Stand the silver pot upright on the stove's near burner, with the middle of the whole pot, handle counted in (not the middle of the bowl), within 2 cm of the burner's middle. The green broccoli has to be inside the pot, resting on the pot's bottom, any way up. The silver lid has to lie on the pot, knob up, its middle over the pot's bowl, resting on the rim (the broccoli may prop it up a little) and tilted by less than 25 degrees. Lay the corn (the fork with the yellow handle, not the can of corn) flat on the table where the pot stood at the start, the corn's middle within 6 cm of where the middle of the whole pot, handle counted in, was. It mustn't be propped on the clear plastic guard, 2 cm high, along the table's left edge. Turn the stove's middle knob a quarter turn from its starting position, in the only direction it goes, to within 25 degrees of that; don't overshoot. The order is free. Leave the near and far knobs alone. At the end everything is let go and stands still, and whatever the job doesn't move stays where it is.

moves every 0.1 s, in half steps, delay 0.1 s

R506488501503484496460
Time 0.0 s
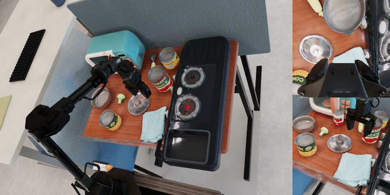C551 R414661355503599484411510544045

R512482500501468494460
R520492502508446489471
R528504504511430486490
R524514501509430485500
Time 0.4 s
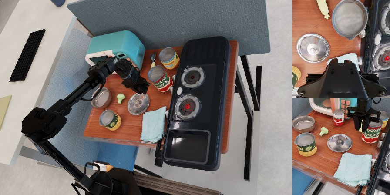C551 R418660356516599497401516506008

R526516501509430485500
R527516499509430485500
R531514498509432484500
R531516496509432484500
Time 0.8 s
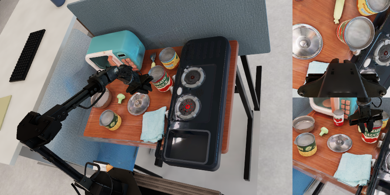C551 R421662358523596516411528463008

R531516496509430485500
R531516496511434486500
R533518496511436486500
R535528499509436487500
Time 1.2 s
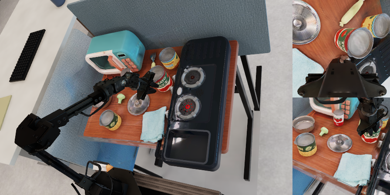C551 R426664360521590539449544426008

R536536501509436487500
R530544504505460493500
R524556505500484502500
R511540504495492503500
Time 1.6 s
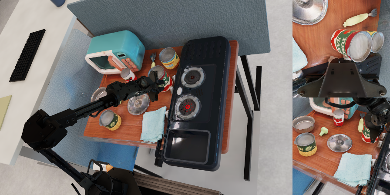C551 R431669362512586550479552417008

R504524499
R504510499
R504508499
R502510498
R504510499
R504508499
R504510499
R504508501
R504508499
R502508498
R504508499
R502510498
R502510498
R504510499
R504508499
R502508498
R502510498
R502510498
R502510498
R502510498
R504508499
R504508499
R502508498
R502510498
R504510499
R504510499
R508520502
R513528507
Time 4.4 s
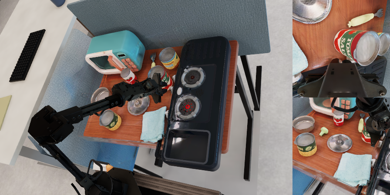C551 R432671363512586550480551417008

R513528505
R510528502
R505524503
R504522503
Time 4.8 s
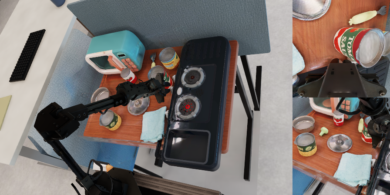C551 R433674363512586550479551417008

R502524500
R500522500
R500520500
R498524498
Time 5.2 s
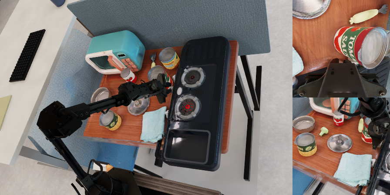C551 R433675364513585550479552417008

R498522498
R498524498
R498522498
R498522498
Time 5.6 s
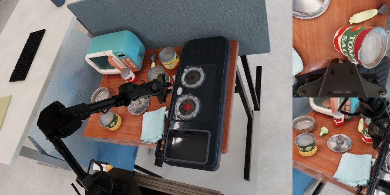C551 R433675364512585551479552417008

R499522496
R501522496
R500522498
R498522498
R501522496
R500520498
R498524491
R496526487
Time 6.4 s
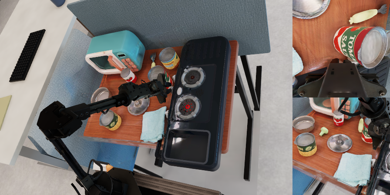C551 R433675364512585551479553418008

R497528485
R495528483
R493528482
R494530480493498503500
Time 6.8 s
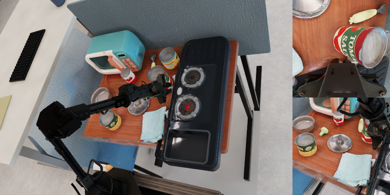C551 R433675363514584553481555419008

R492530478493498505500
R490532478493498505500
R495526485495500505500
R494522489495500505500
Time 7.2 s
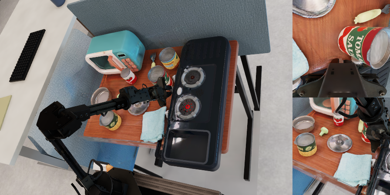C551 R433676362514584553481555418008

R494522489495498505500
R496522489493498505500
R494524489493498505500
R494522489495498503500
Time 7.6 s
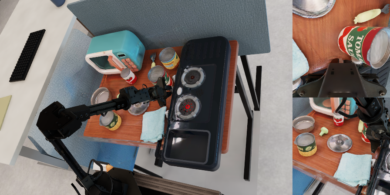C551 R433676362514584553481555419008

R494522491495498505500
R494522489493498505500
R494524489493498505500
R494522489493498505500
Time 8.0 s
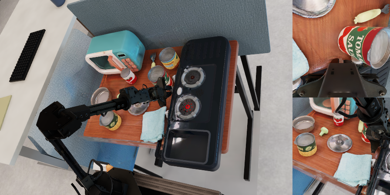C551 R433676362515584553481555419008

R494522491493498505500
R494522489495498505500
R496522491495498505500
R496522489493498505500
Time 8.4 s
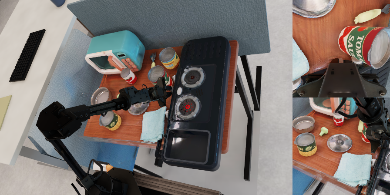C551 R433676361515584553481555419008

R494522489493498505500
R494522491495498505500
R494522491495498505500
R494522491495500505500
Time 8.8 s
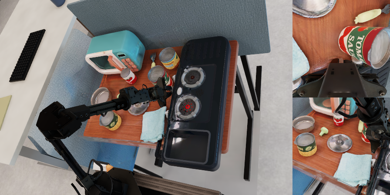C551 R433676361515584553481555419008

R493526486493498505500
R493526482493498505500
R492528480493498505500
R492528480495498505500
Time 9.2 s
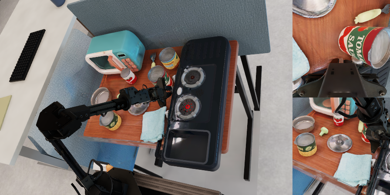C551 R433677361515584553481555419008

R491528482493500505500
R494524489493500505500
R495516495495498505500
R496510497495496503500
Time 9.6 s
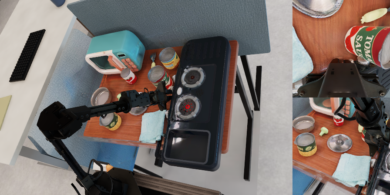C551 R432679359514585551479553418008

R498504500
R500500500
R498498500
R498494498
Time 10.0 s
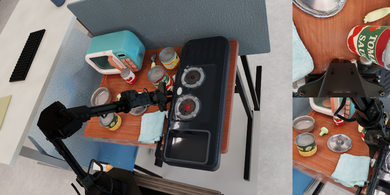C551 R432679358514586549479551416008

R491488492
R484480489
R473476493
R458478496
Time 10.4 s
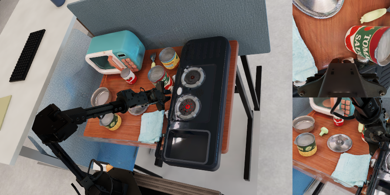C551 R431675356515586549478552417008

R455484499
R454490507500494502500
R466496506498494502500
R477502504498494502500
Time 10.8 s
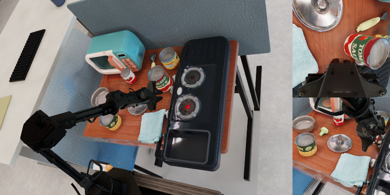C551 R424671357514586550477552417008

R487506502498494502500
R490508500497496504500
R492508498
R492508498
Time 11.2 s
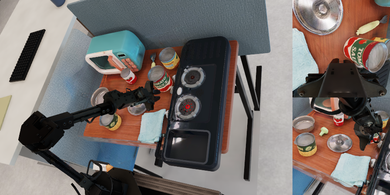C551 R424671357513586550477552418008

R492508498
R492508498496496501500
R492508498
R492508498
R492506500
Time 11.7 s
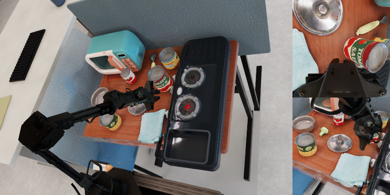C551 R424671357513586550478552417008

R494508499
R494506499
R494506499
R494508499
R494508499
R494508499
R494506499
R494506499
R494506501
R494506501
R494508499
R494508499
R496506499
R494506499
R496506499
R494506499
R494506499
R494506499
R478506506495506505520
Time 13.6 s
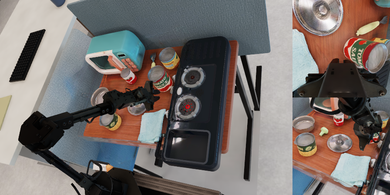C551 R423671357513586550478551417008

R463504513492514509520
R436500524488520510511
R444496524491514506500
R426492534490516508500
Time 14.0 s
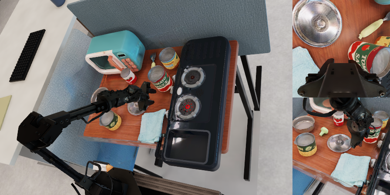C551 R415672359515590541461544419027

R402490542482538517500
R377490553480542518500
R365494555480540518500
R364498550478540520500
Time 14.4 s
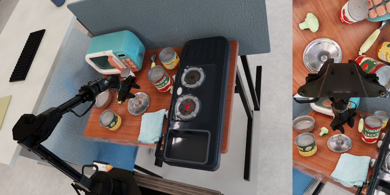C551 R396668367513596527427527437027

R366502547476542520500
R369504545476546520500
R382516538478540518500
R398528533480534516500
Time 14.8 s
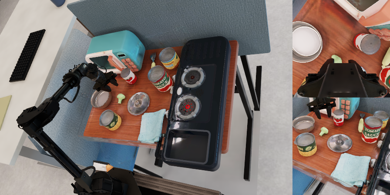C551 R373666377504599509407507464027

R438540516486518509500
R473548505491504504500
R490532500
R498514500
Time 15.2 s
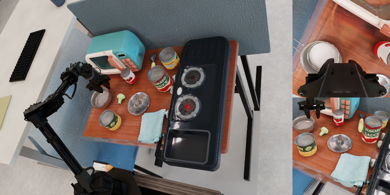C551 R365673378500600501404500472027

R500504502
R497504504
R498504502
R498504502
R498504502
R498504502
R500504502
R500504502
R498504502
R500504502
R498504502
R498504502
hold
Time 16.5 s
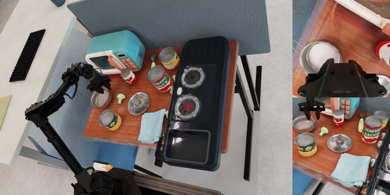C551 R365673379500600501404500472027

hold
R500512500
R500524500
R498534498
R499540496
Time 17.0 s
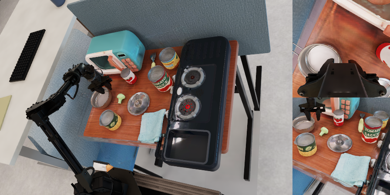C551 R365676380500600503404500473027

R499534494
R498532491496498499500
R497518493498498500493
R499510494498498500493
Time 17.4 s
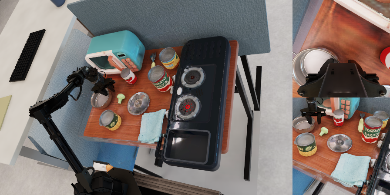C551 R365681380500600503404501473024

R499506494498498500486
R499506494498500500487
R499504494498500500490
R499504494498498500493
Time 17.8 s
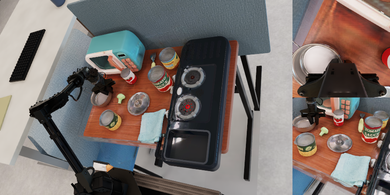C551 R365681380500600503404500472009

R501504494498500500493
R501504494498500500495
R499504494498498500495
R499504494
R501504494
R501504494
R499504494
R501504494
R501504496
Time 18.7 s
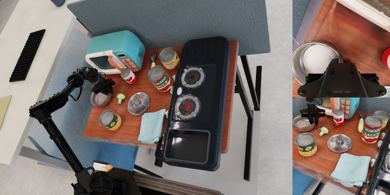C551 R365681380500600503404500472009

R500504498
hold
R500504498
R499504496
R499504496
hold
hold
R500504498
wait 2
R500482498
R502462498
R521438496500496500492
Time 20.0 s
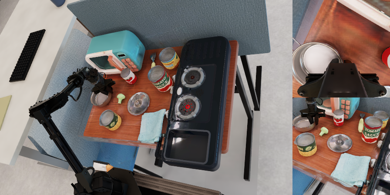C551 R365680379500600502404500473009

R540426492500492500492
R582426490506486501492
R622438481508484500492
R646448474506488499492
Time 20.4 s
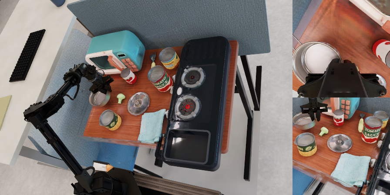C551 R375671374500600499409499458008

R652448475506488501492
R650450473506488499492
R649452469504488499492
R648454464504488501492
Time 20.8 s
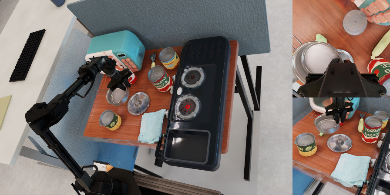C551 R401664368500600500418500442008

R650454465504488501492
R652452465504488499492
R650452465507488497492
R649458460504488499492
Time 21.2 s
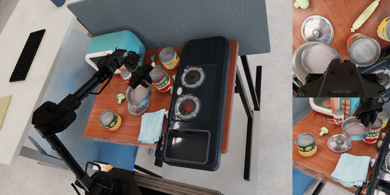C551 R426656361500600501430501429008

R649458458504488499492
R643474457502488498492
R637486456502488498492
R603522465502494500492
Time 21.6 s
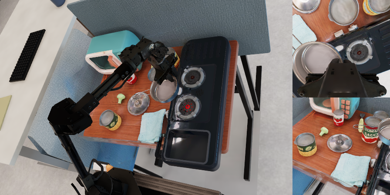C551 R452651355501600501442502419008

R569556473500500500492
R536556485
R518542493
R509516496
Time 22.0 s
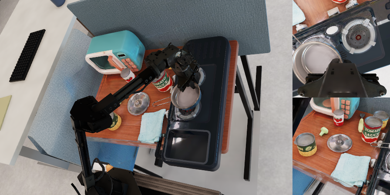C551 R460664352499600499442499419008

R507498497
R508490500
R508490500
R506490499
R506490499
R506488501
R506490499
R508490500
R508488500
R508490500
R508488500
R506490499
R506490499
R506488499
R508488500
R508488500
R509490498
R506490501
R506490499
R508490500
R506490499
R506490499
R506490499
R508488500
R508488500
R506492499
R504498501502492498492
R504504501502486498492
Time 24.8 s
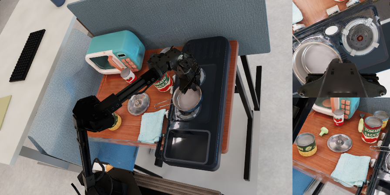C551 R460664352499600499444499417008

R505508503502486498492
R504510503500484500492
R504504501502490500492
R504504501502496498492
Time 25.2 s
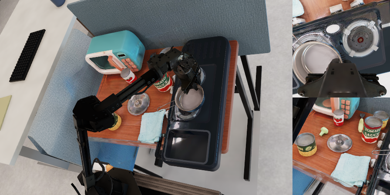C551 R461665352500600500452500412008

R504504503502496498492
R504500501500498498516
R504498499500500500516
R504496499502500498513
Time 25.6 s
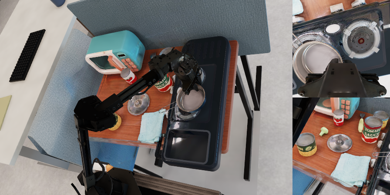C551 R461666353500600501454501411021

R504496499
R504496499
R504494501
R504496501
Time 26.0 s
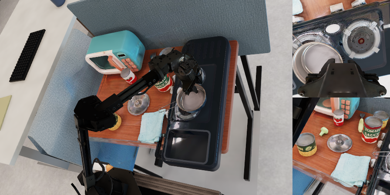C551 R461667353500600501454501411023

R502496498
R502496498
R502496500
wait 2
R502480500
R502462500
R492444500
R481426502500504498500
R440448504503510496528
R404482501503516496528
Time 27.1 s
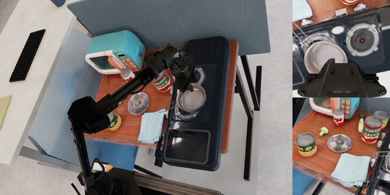C551 R457658351499600500450500414035

R376498506500512498516
R369502511500512498500
R369504515502512498500
R368504519502510498500
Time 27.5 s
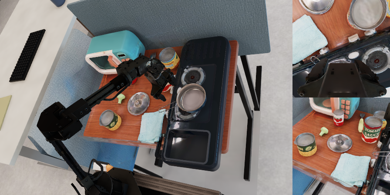C551 R433661351499600500438499421050

R368508527500512498500
R369510533500512498500
R369512541500510498500
R370514548500508500500
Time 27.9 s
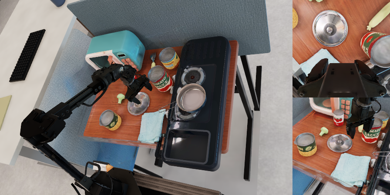C551 R409663356499600500427499432050

R371514552500508500500
R373516556500508498500
R386528551500506498500
R402538542500504500500
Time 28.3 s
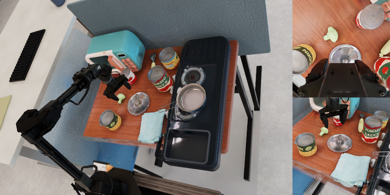C551 R386666366499600502420500440050

R440542523
R471540513
R491522504
R495508503
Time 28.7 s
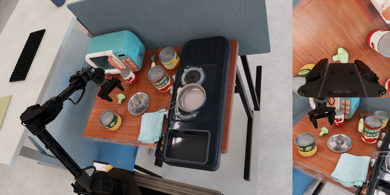C551 R379673369499600501420499440050

R495500503
R497500504
hold
hold
R497498504
R497498504
R499498504
R497498504
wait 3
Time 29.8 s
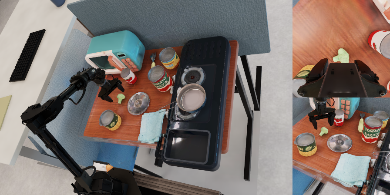C551 R379673369499600501419499441050

hold
R499514504
R499528504
R500538502
R498544500
R498538498
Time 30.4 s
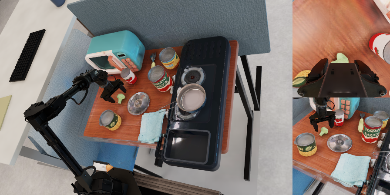C551 R378679371499600502419500441050

R498532498
R498518498498502500495
R501508496498502500495
R501504496498500500490
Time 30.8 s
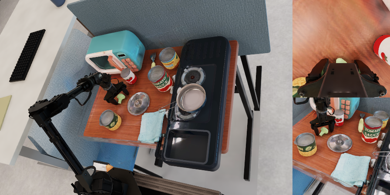C551 R378683370499600502419500442046

R500502498498500500490
R501502496498500500490
R501502496500498500490
R500500498500498500490
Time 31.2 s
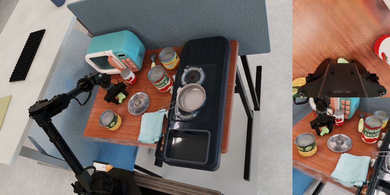C551 R378683370499600502419500442038

R500500500500500500495
R500500498498500500495
R500500498498500500495
R501502496498500500505
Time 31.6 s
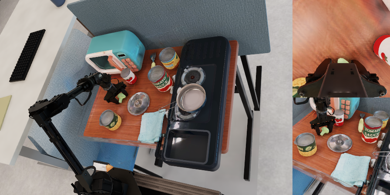C551 R378683370499600501419500442038

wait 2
R503482496
R503462496
R520440494
R538426491
R577432483
R616448468
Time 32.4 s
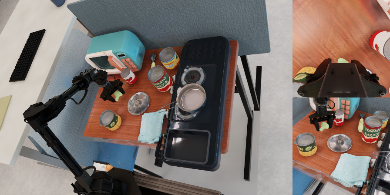C551 R382672369499600502421500439038

R639458458502506498500
R644462453500508500500
R644462451500510500500
R642464451500510500500
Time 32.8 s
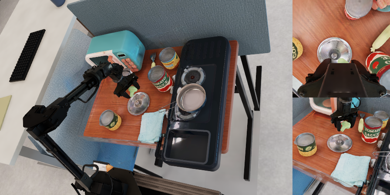C551 R407666361499600501421500438038

R641464449500508500500
R642460451502508498500
R643462449502510498500
R641466449500510500500
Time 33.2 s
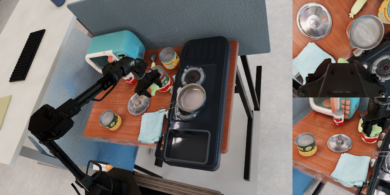C551 R435656353501600503421503438038

R626486450500508500500
R612508451500508502500
R568526465498506502500
R533540478
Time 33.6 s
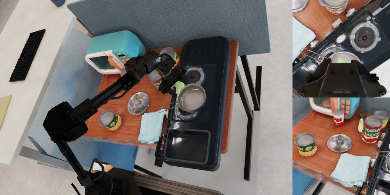C551 R452656347501600502419502441038

R513526488
R505510493
R501502494
R499502496
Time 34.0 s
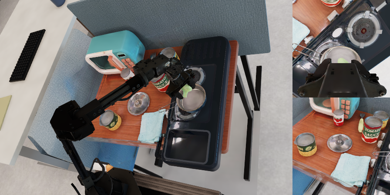C551 R454659346501600502419502442038

R501502496
R501502496
R501500494
R501500494
R501502496
R501502496
R501500496
R501502494
R501500494
R501502494
R501502494
R501502496
R499500496
R499500496
R501502494
R501502494
R501502494
R501502496
R501502496
R501500496
R501500496
R501502494
R501500496
R502514492
R500526488
R498530487
R500530490
R502522492
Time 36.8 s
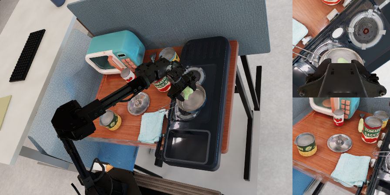C551 R454663346502600502419503441038

R502520492
R502518492
R502518492
R500518492
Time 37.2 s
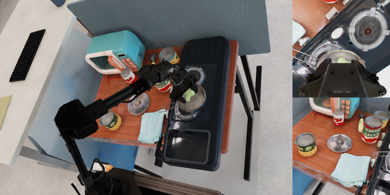C551 R454667346502600502419503441038

R500516492
R502512492
R502508492500500502514
R502504492500500502507
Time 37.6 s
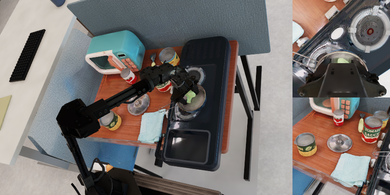C551 R454668346502600502419503441041

R502504492
R502504492
R502504492
R502504492
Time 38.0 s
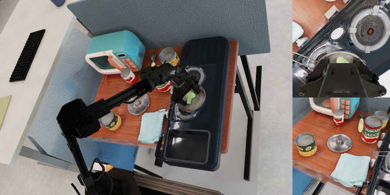C551 R454669346502600502419502441045

R502502492
R502502492
R502502492
R501502494
R501502494
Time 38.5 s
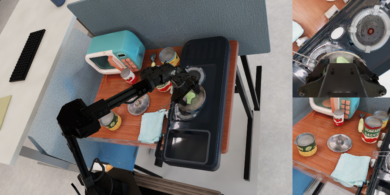C551 R454669345501600502419502441045

R501502496
R501500496
R501500496
R501502496
R501500496
R501500496
R501500496
R501502496
R501500496
R501502496
R501502496
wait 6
R501482496
R504466493
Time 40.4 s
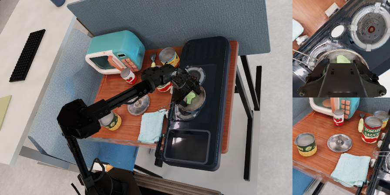C551 R454669345501600502420502441045

R505440493
R504416499
R471432515503508495495
R435460528503512495495
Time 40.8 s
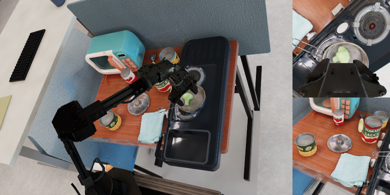C551 R453659343500600501417500444043

R397496537502514498493
R370520550502514498495
R359528553502512498500
R359528553502510498500
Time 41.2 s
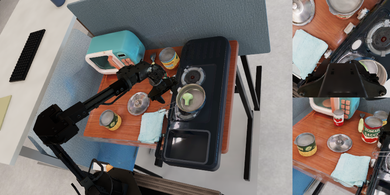C551 R432663348499600500409499458037

R357530551502510498500
R358530549500510498500
R369536543500508498500
R380544539502506498500
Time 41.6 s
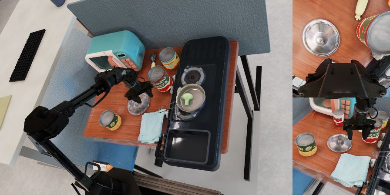C551 R408669357500600502404500472037

R422546521
R458546508
R481530502
R492512500
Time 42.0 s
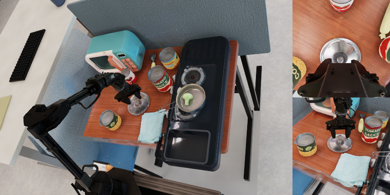C551 R398676360500600502404500472037

R495502503
R496500501
R496500501
R495500503
R495500503
R495500503
R495500503
R495500503
R495500503
R495500503
R495500503
R495500503
R495500503
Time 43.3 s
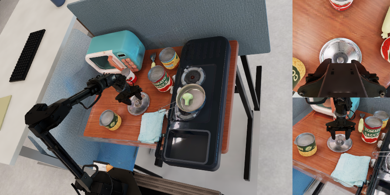C551 R398676360500600502404500472037

R496500501
hold
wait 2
R500508502
R498516500
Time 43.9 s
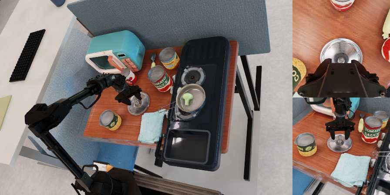C551 R398677360500600502404501472037

R498524500
R498530500
R498526498
R497522495
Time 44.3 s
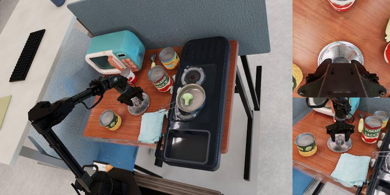C551 R398682361500600503404501472037

R499512496498500500494
R501504496498502500494
R499504496498500502487
R503504496500500502487
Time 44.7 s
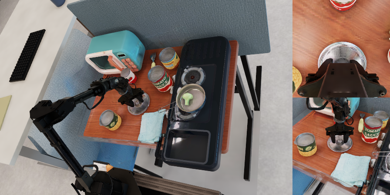C551 R397682361500600503404501472027

R503504496498500500487
R503504496498500500488
R503504496500500502489
R503504496498500500491
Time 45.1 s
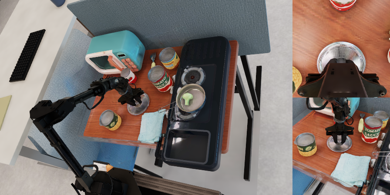C551 R397682361500600503404501472016

R503504496498502500494
R501504496498500502494
R503504496500500502504
R503504496
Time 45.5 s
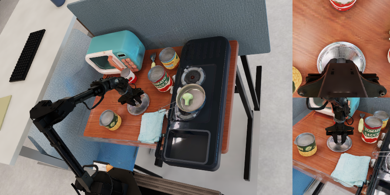C551 R397682361500600503404501472016

R503504496
R501504496
R501504496
R503504496
R503504496
R503504496
R503504496
R503504496
R503504496
R503504496
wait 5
R498480498
R498460500
R502420502
R502390502
R523374507509500498500
R548374505511500496500
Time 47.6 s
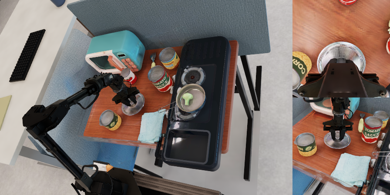C551 R396669358498600497405497470016

R592412488509504496500
R627444474509506496500
R646466464505510497500
R651474461505512497500
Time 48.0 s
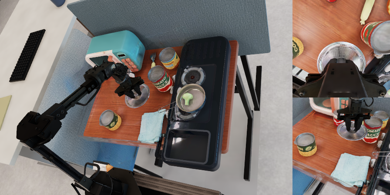C551 R415658354499600500405499468016

R651480459504510499500
R650484454502510498500
R641486457502512498500
R629486458502510498500
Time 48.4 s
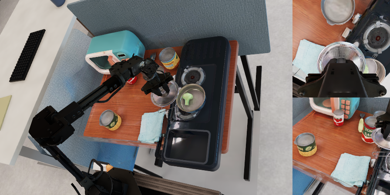C551 R442656347500600501405501468016

R590498469500508498500
R553510478500508498500
R524502491
R513490498
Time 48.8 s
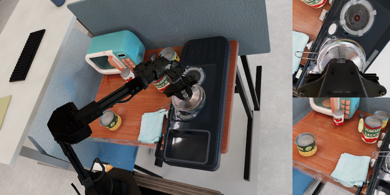C551 R454659342499600500404499472016

R507482504
R507484504
R507482504503500495500
R507482504
R505482503
R506484501
R508482502
R505482503
R505484503
R506484501
R506484501
R506482501
R505482503
R505482503
R506484501
R506484501
R505482503
R505482503
R506484501
R506482501
R506482501
R505482503
R505484503
R505484503
R505484503
R509486506505502505500
R513490509507502514500
R515498507507502518500
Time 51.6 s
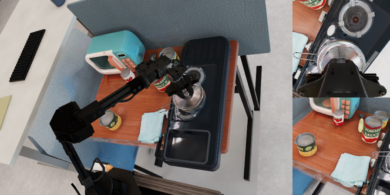C551 R455658344495600503404496471016

R514500501504502511500
R509504498503504505500
R504502499
R504498499502502498514
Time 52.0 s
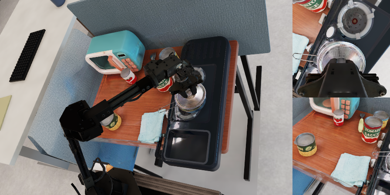C551 R456660344489599504405491472016

R502494500500500500514
R502492500500500500510
R504494499
R504492501
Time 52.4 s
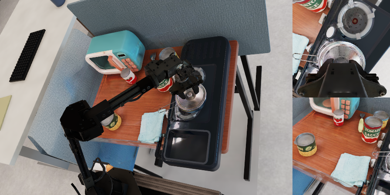C551 R456660344489599504405490471029

R504494501
R504494499
R504492499
R504492501
R504492501
R504492501
R504492499
R504492499
R504492501
R504492501
R504492501
R504492501
R504492501
R504492501
R506492499
R504492499
R504492501
R504492501
R504494499
R504492501
R504492501
R504492501
R504494501
R504492501
R504492501
R504492499
R504492499
R504474503
R502458502
R478458526501506494509
R453464550502512490509
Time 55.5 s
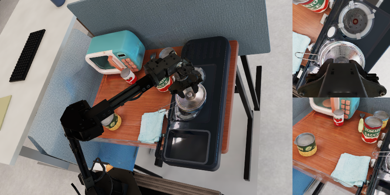C551 R456658344488599503404489474033

R428470575501512486505
R405478597501508486500
R396484602501506486500
R394486601499506485500
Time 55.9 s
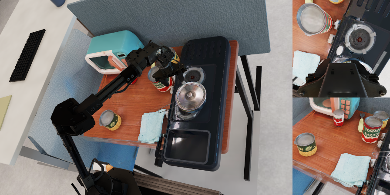C551 R439654362497600503401497488037

R395484599499508485500
R394484601501508486500
R397492596500506488500
R401502588498506489500
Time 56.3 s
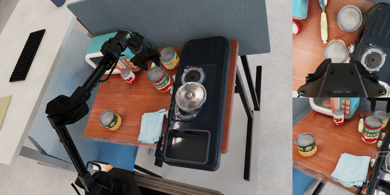C551 R424651378506600505400506498037

R426530565498504491500
R451552541
R476566520
R494566509
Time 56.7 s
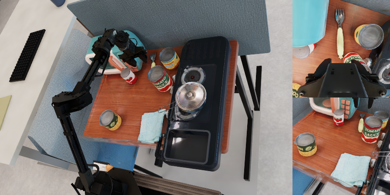C551 R413660388509600503400509498037

R501550504
R502542498
R502520498
hold
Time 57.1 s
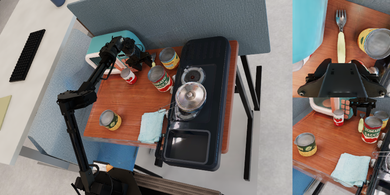C551 R414668388509600503400509498037

R502496500
R502494502
R502494502
R502494500
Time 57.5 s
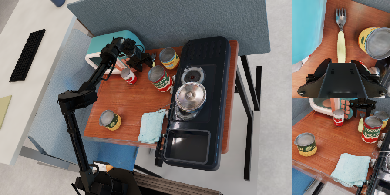C551 R414668388509600503400509498037

R500496500
R502496500
R502494500
R502496500
R500496502
R500496502
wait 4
R501510494
R500522490
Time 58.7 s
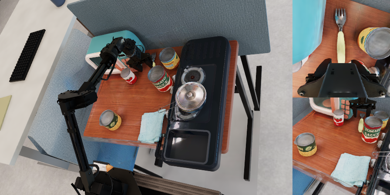C551 R414669388510599503400510499037

R502534490
R503538496
R504542499
R505550495
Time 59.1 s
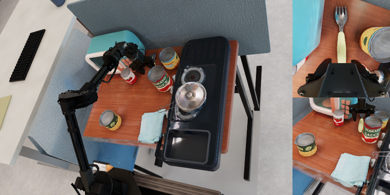C551 R414675388510599504401510499037

R503544495
R505536495
R503520496498502500494
R503508496498502500494
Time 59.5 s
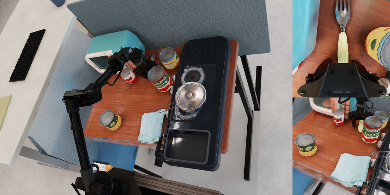C551 R414682388510599503401510499035

R504502499498500500487
R502504498498502500487
R502502498500502500487
R502502498500500500487
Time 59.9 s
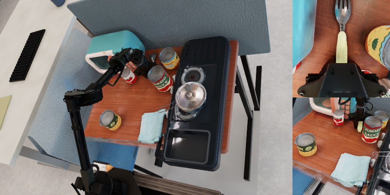C551 R414683387510599502401510499021

R502500498500500500488
R502500498500500500494
R502500500500500500494
R502500500500500500494
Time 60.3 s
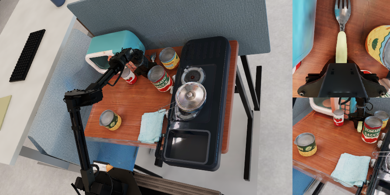C551 R414683387510599502401510499020

R502498498500500500504
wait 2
R500478500
R500458500
R500436502
R499418504
R497408505
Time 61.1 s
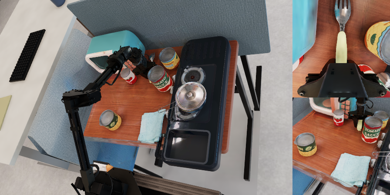C551 R414676386510600499400510500020

R495406505
R484428470504510501500
R473446440504518499500
R459464408504524499500
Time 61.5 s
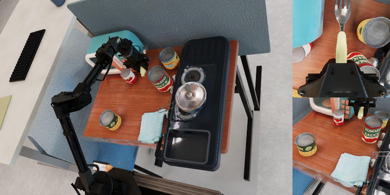C551 R412663379509600498401509507020

R454476395504528499500
R442480393504526499500
R430482402506522499500
R399488443504510499500
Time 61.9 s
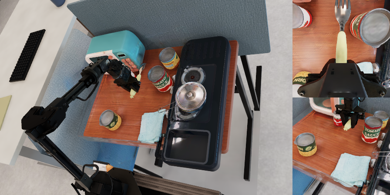C551 R402662357509600496405510530020

R374492479
R354500514504482499500
R349502529502474500500
R351510533500476500500
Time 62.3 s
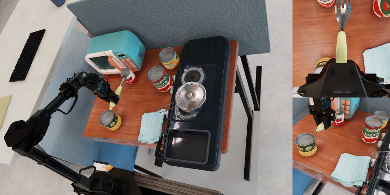C551 R378661357510600499405509529020

R354512536500478500500
R385530522498480500500
R415544516498486502500
R447558510498492500500
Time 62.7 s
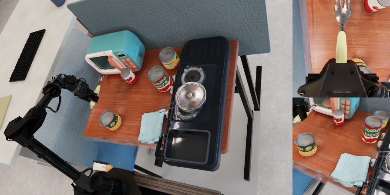C551 R357665363510599499402510519020

R467566512
R478564508
R484560507
R489546504
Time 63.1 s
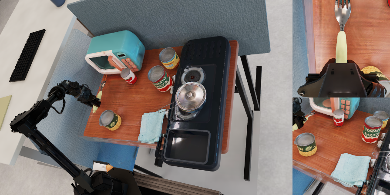C551 R353678365510599499402510519020

R491534502
R493518503
R493512503
R493506503502498500516
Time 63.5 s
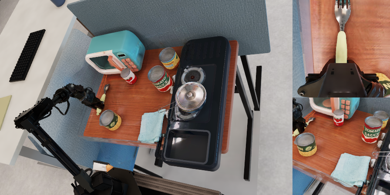C551 R353683365510599498402510518022

R495502503502498500516
R496500501500498500511
R496500501
R494500501
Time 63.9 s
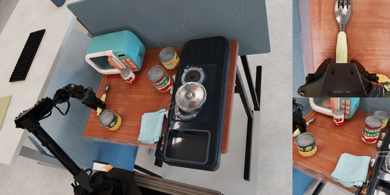C551 R353683365510599499402510518035

R493500503
R496500501
R496500501
R494498501
R496498501
R496500501
R494500501
R496498501
R495498503
R493498503
R494500501
R496500501
R496500501
R496498501
R494498501
R496500501
R496500501
R494500501
R496500501
R494500501
R496500501
R494500501
R496498501
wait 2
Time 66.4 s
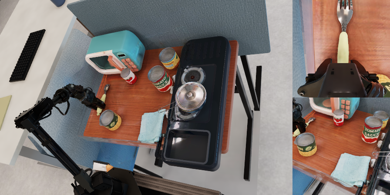C551 R352683365510599499402510518035

hold
R500484500
R500470500
R500450502
R497436504
R497422504504502503516
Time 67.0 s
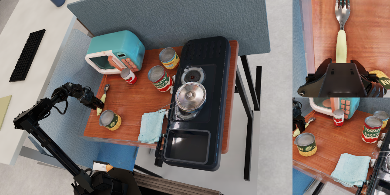C551 R352677365511599497402512518035

R497416504504500503516
R500432502504498503509
R500450502
R498474500
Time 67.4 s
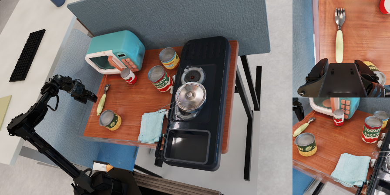C551 R352665365511599499402512518050

R498488502
R500494500
R500494498
R500494498
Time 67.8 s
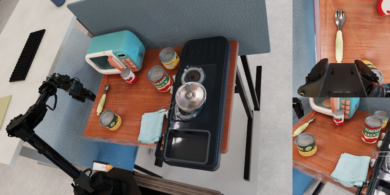C551 R352664366511599499402511518050

R500496500
R500496498
R500494498
R500496500
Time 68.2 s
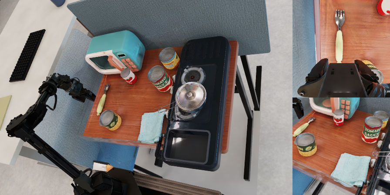C551 R352664366511599499402511518050

R500494498
R498496498
R500496498
R500494498
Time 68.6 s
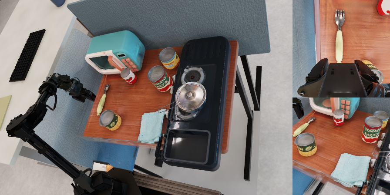C551 R352664366511599499402511518050

R498496498
R500494498
R500494500
R498496500
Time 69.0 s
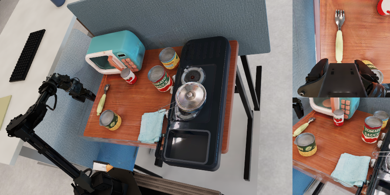C551 R352664366511599499402511518050

R500494498
R500494498
R498496498
R500494500
R500494500
R500494498
R500494498
R500496498
R500496498
R500494500
R500494498
R500496498
R500496500
R498496498
R500494498
R500494500
R500496498
R498496498
R498496498
R500494500
done
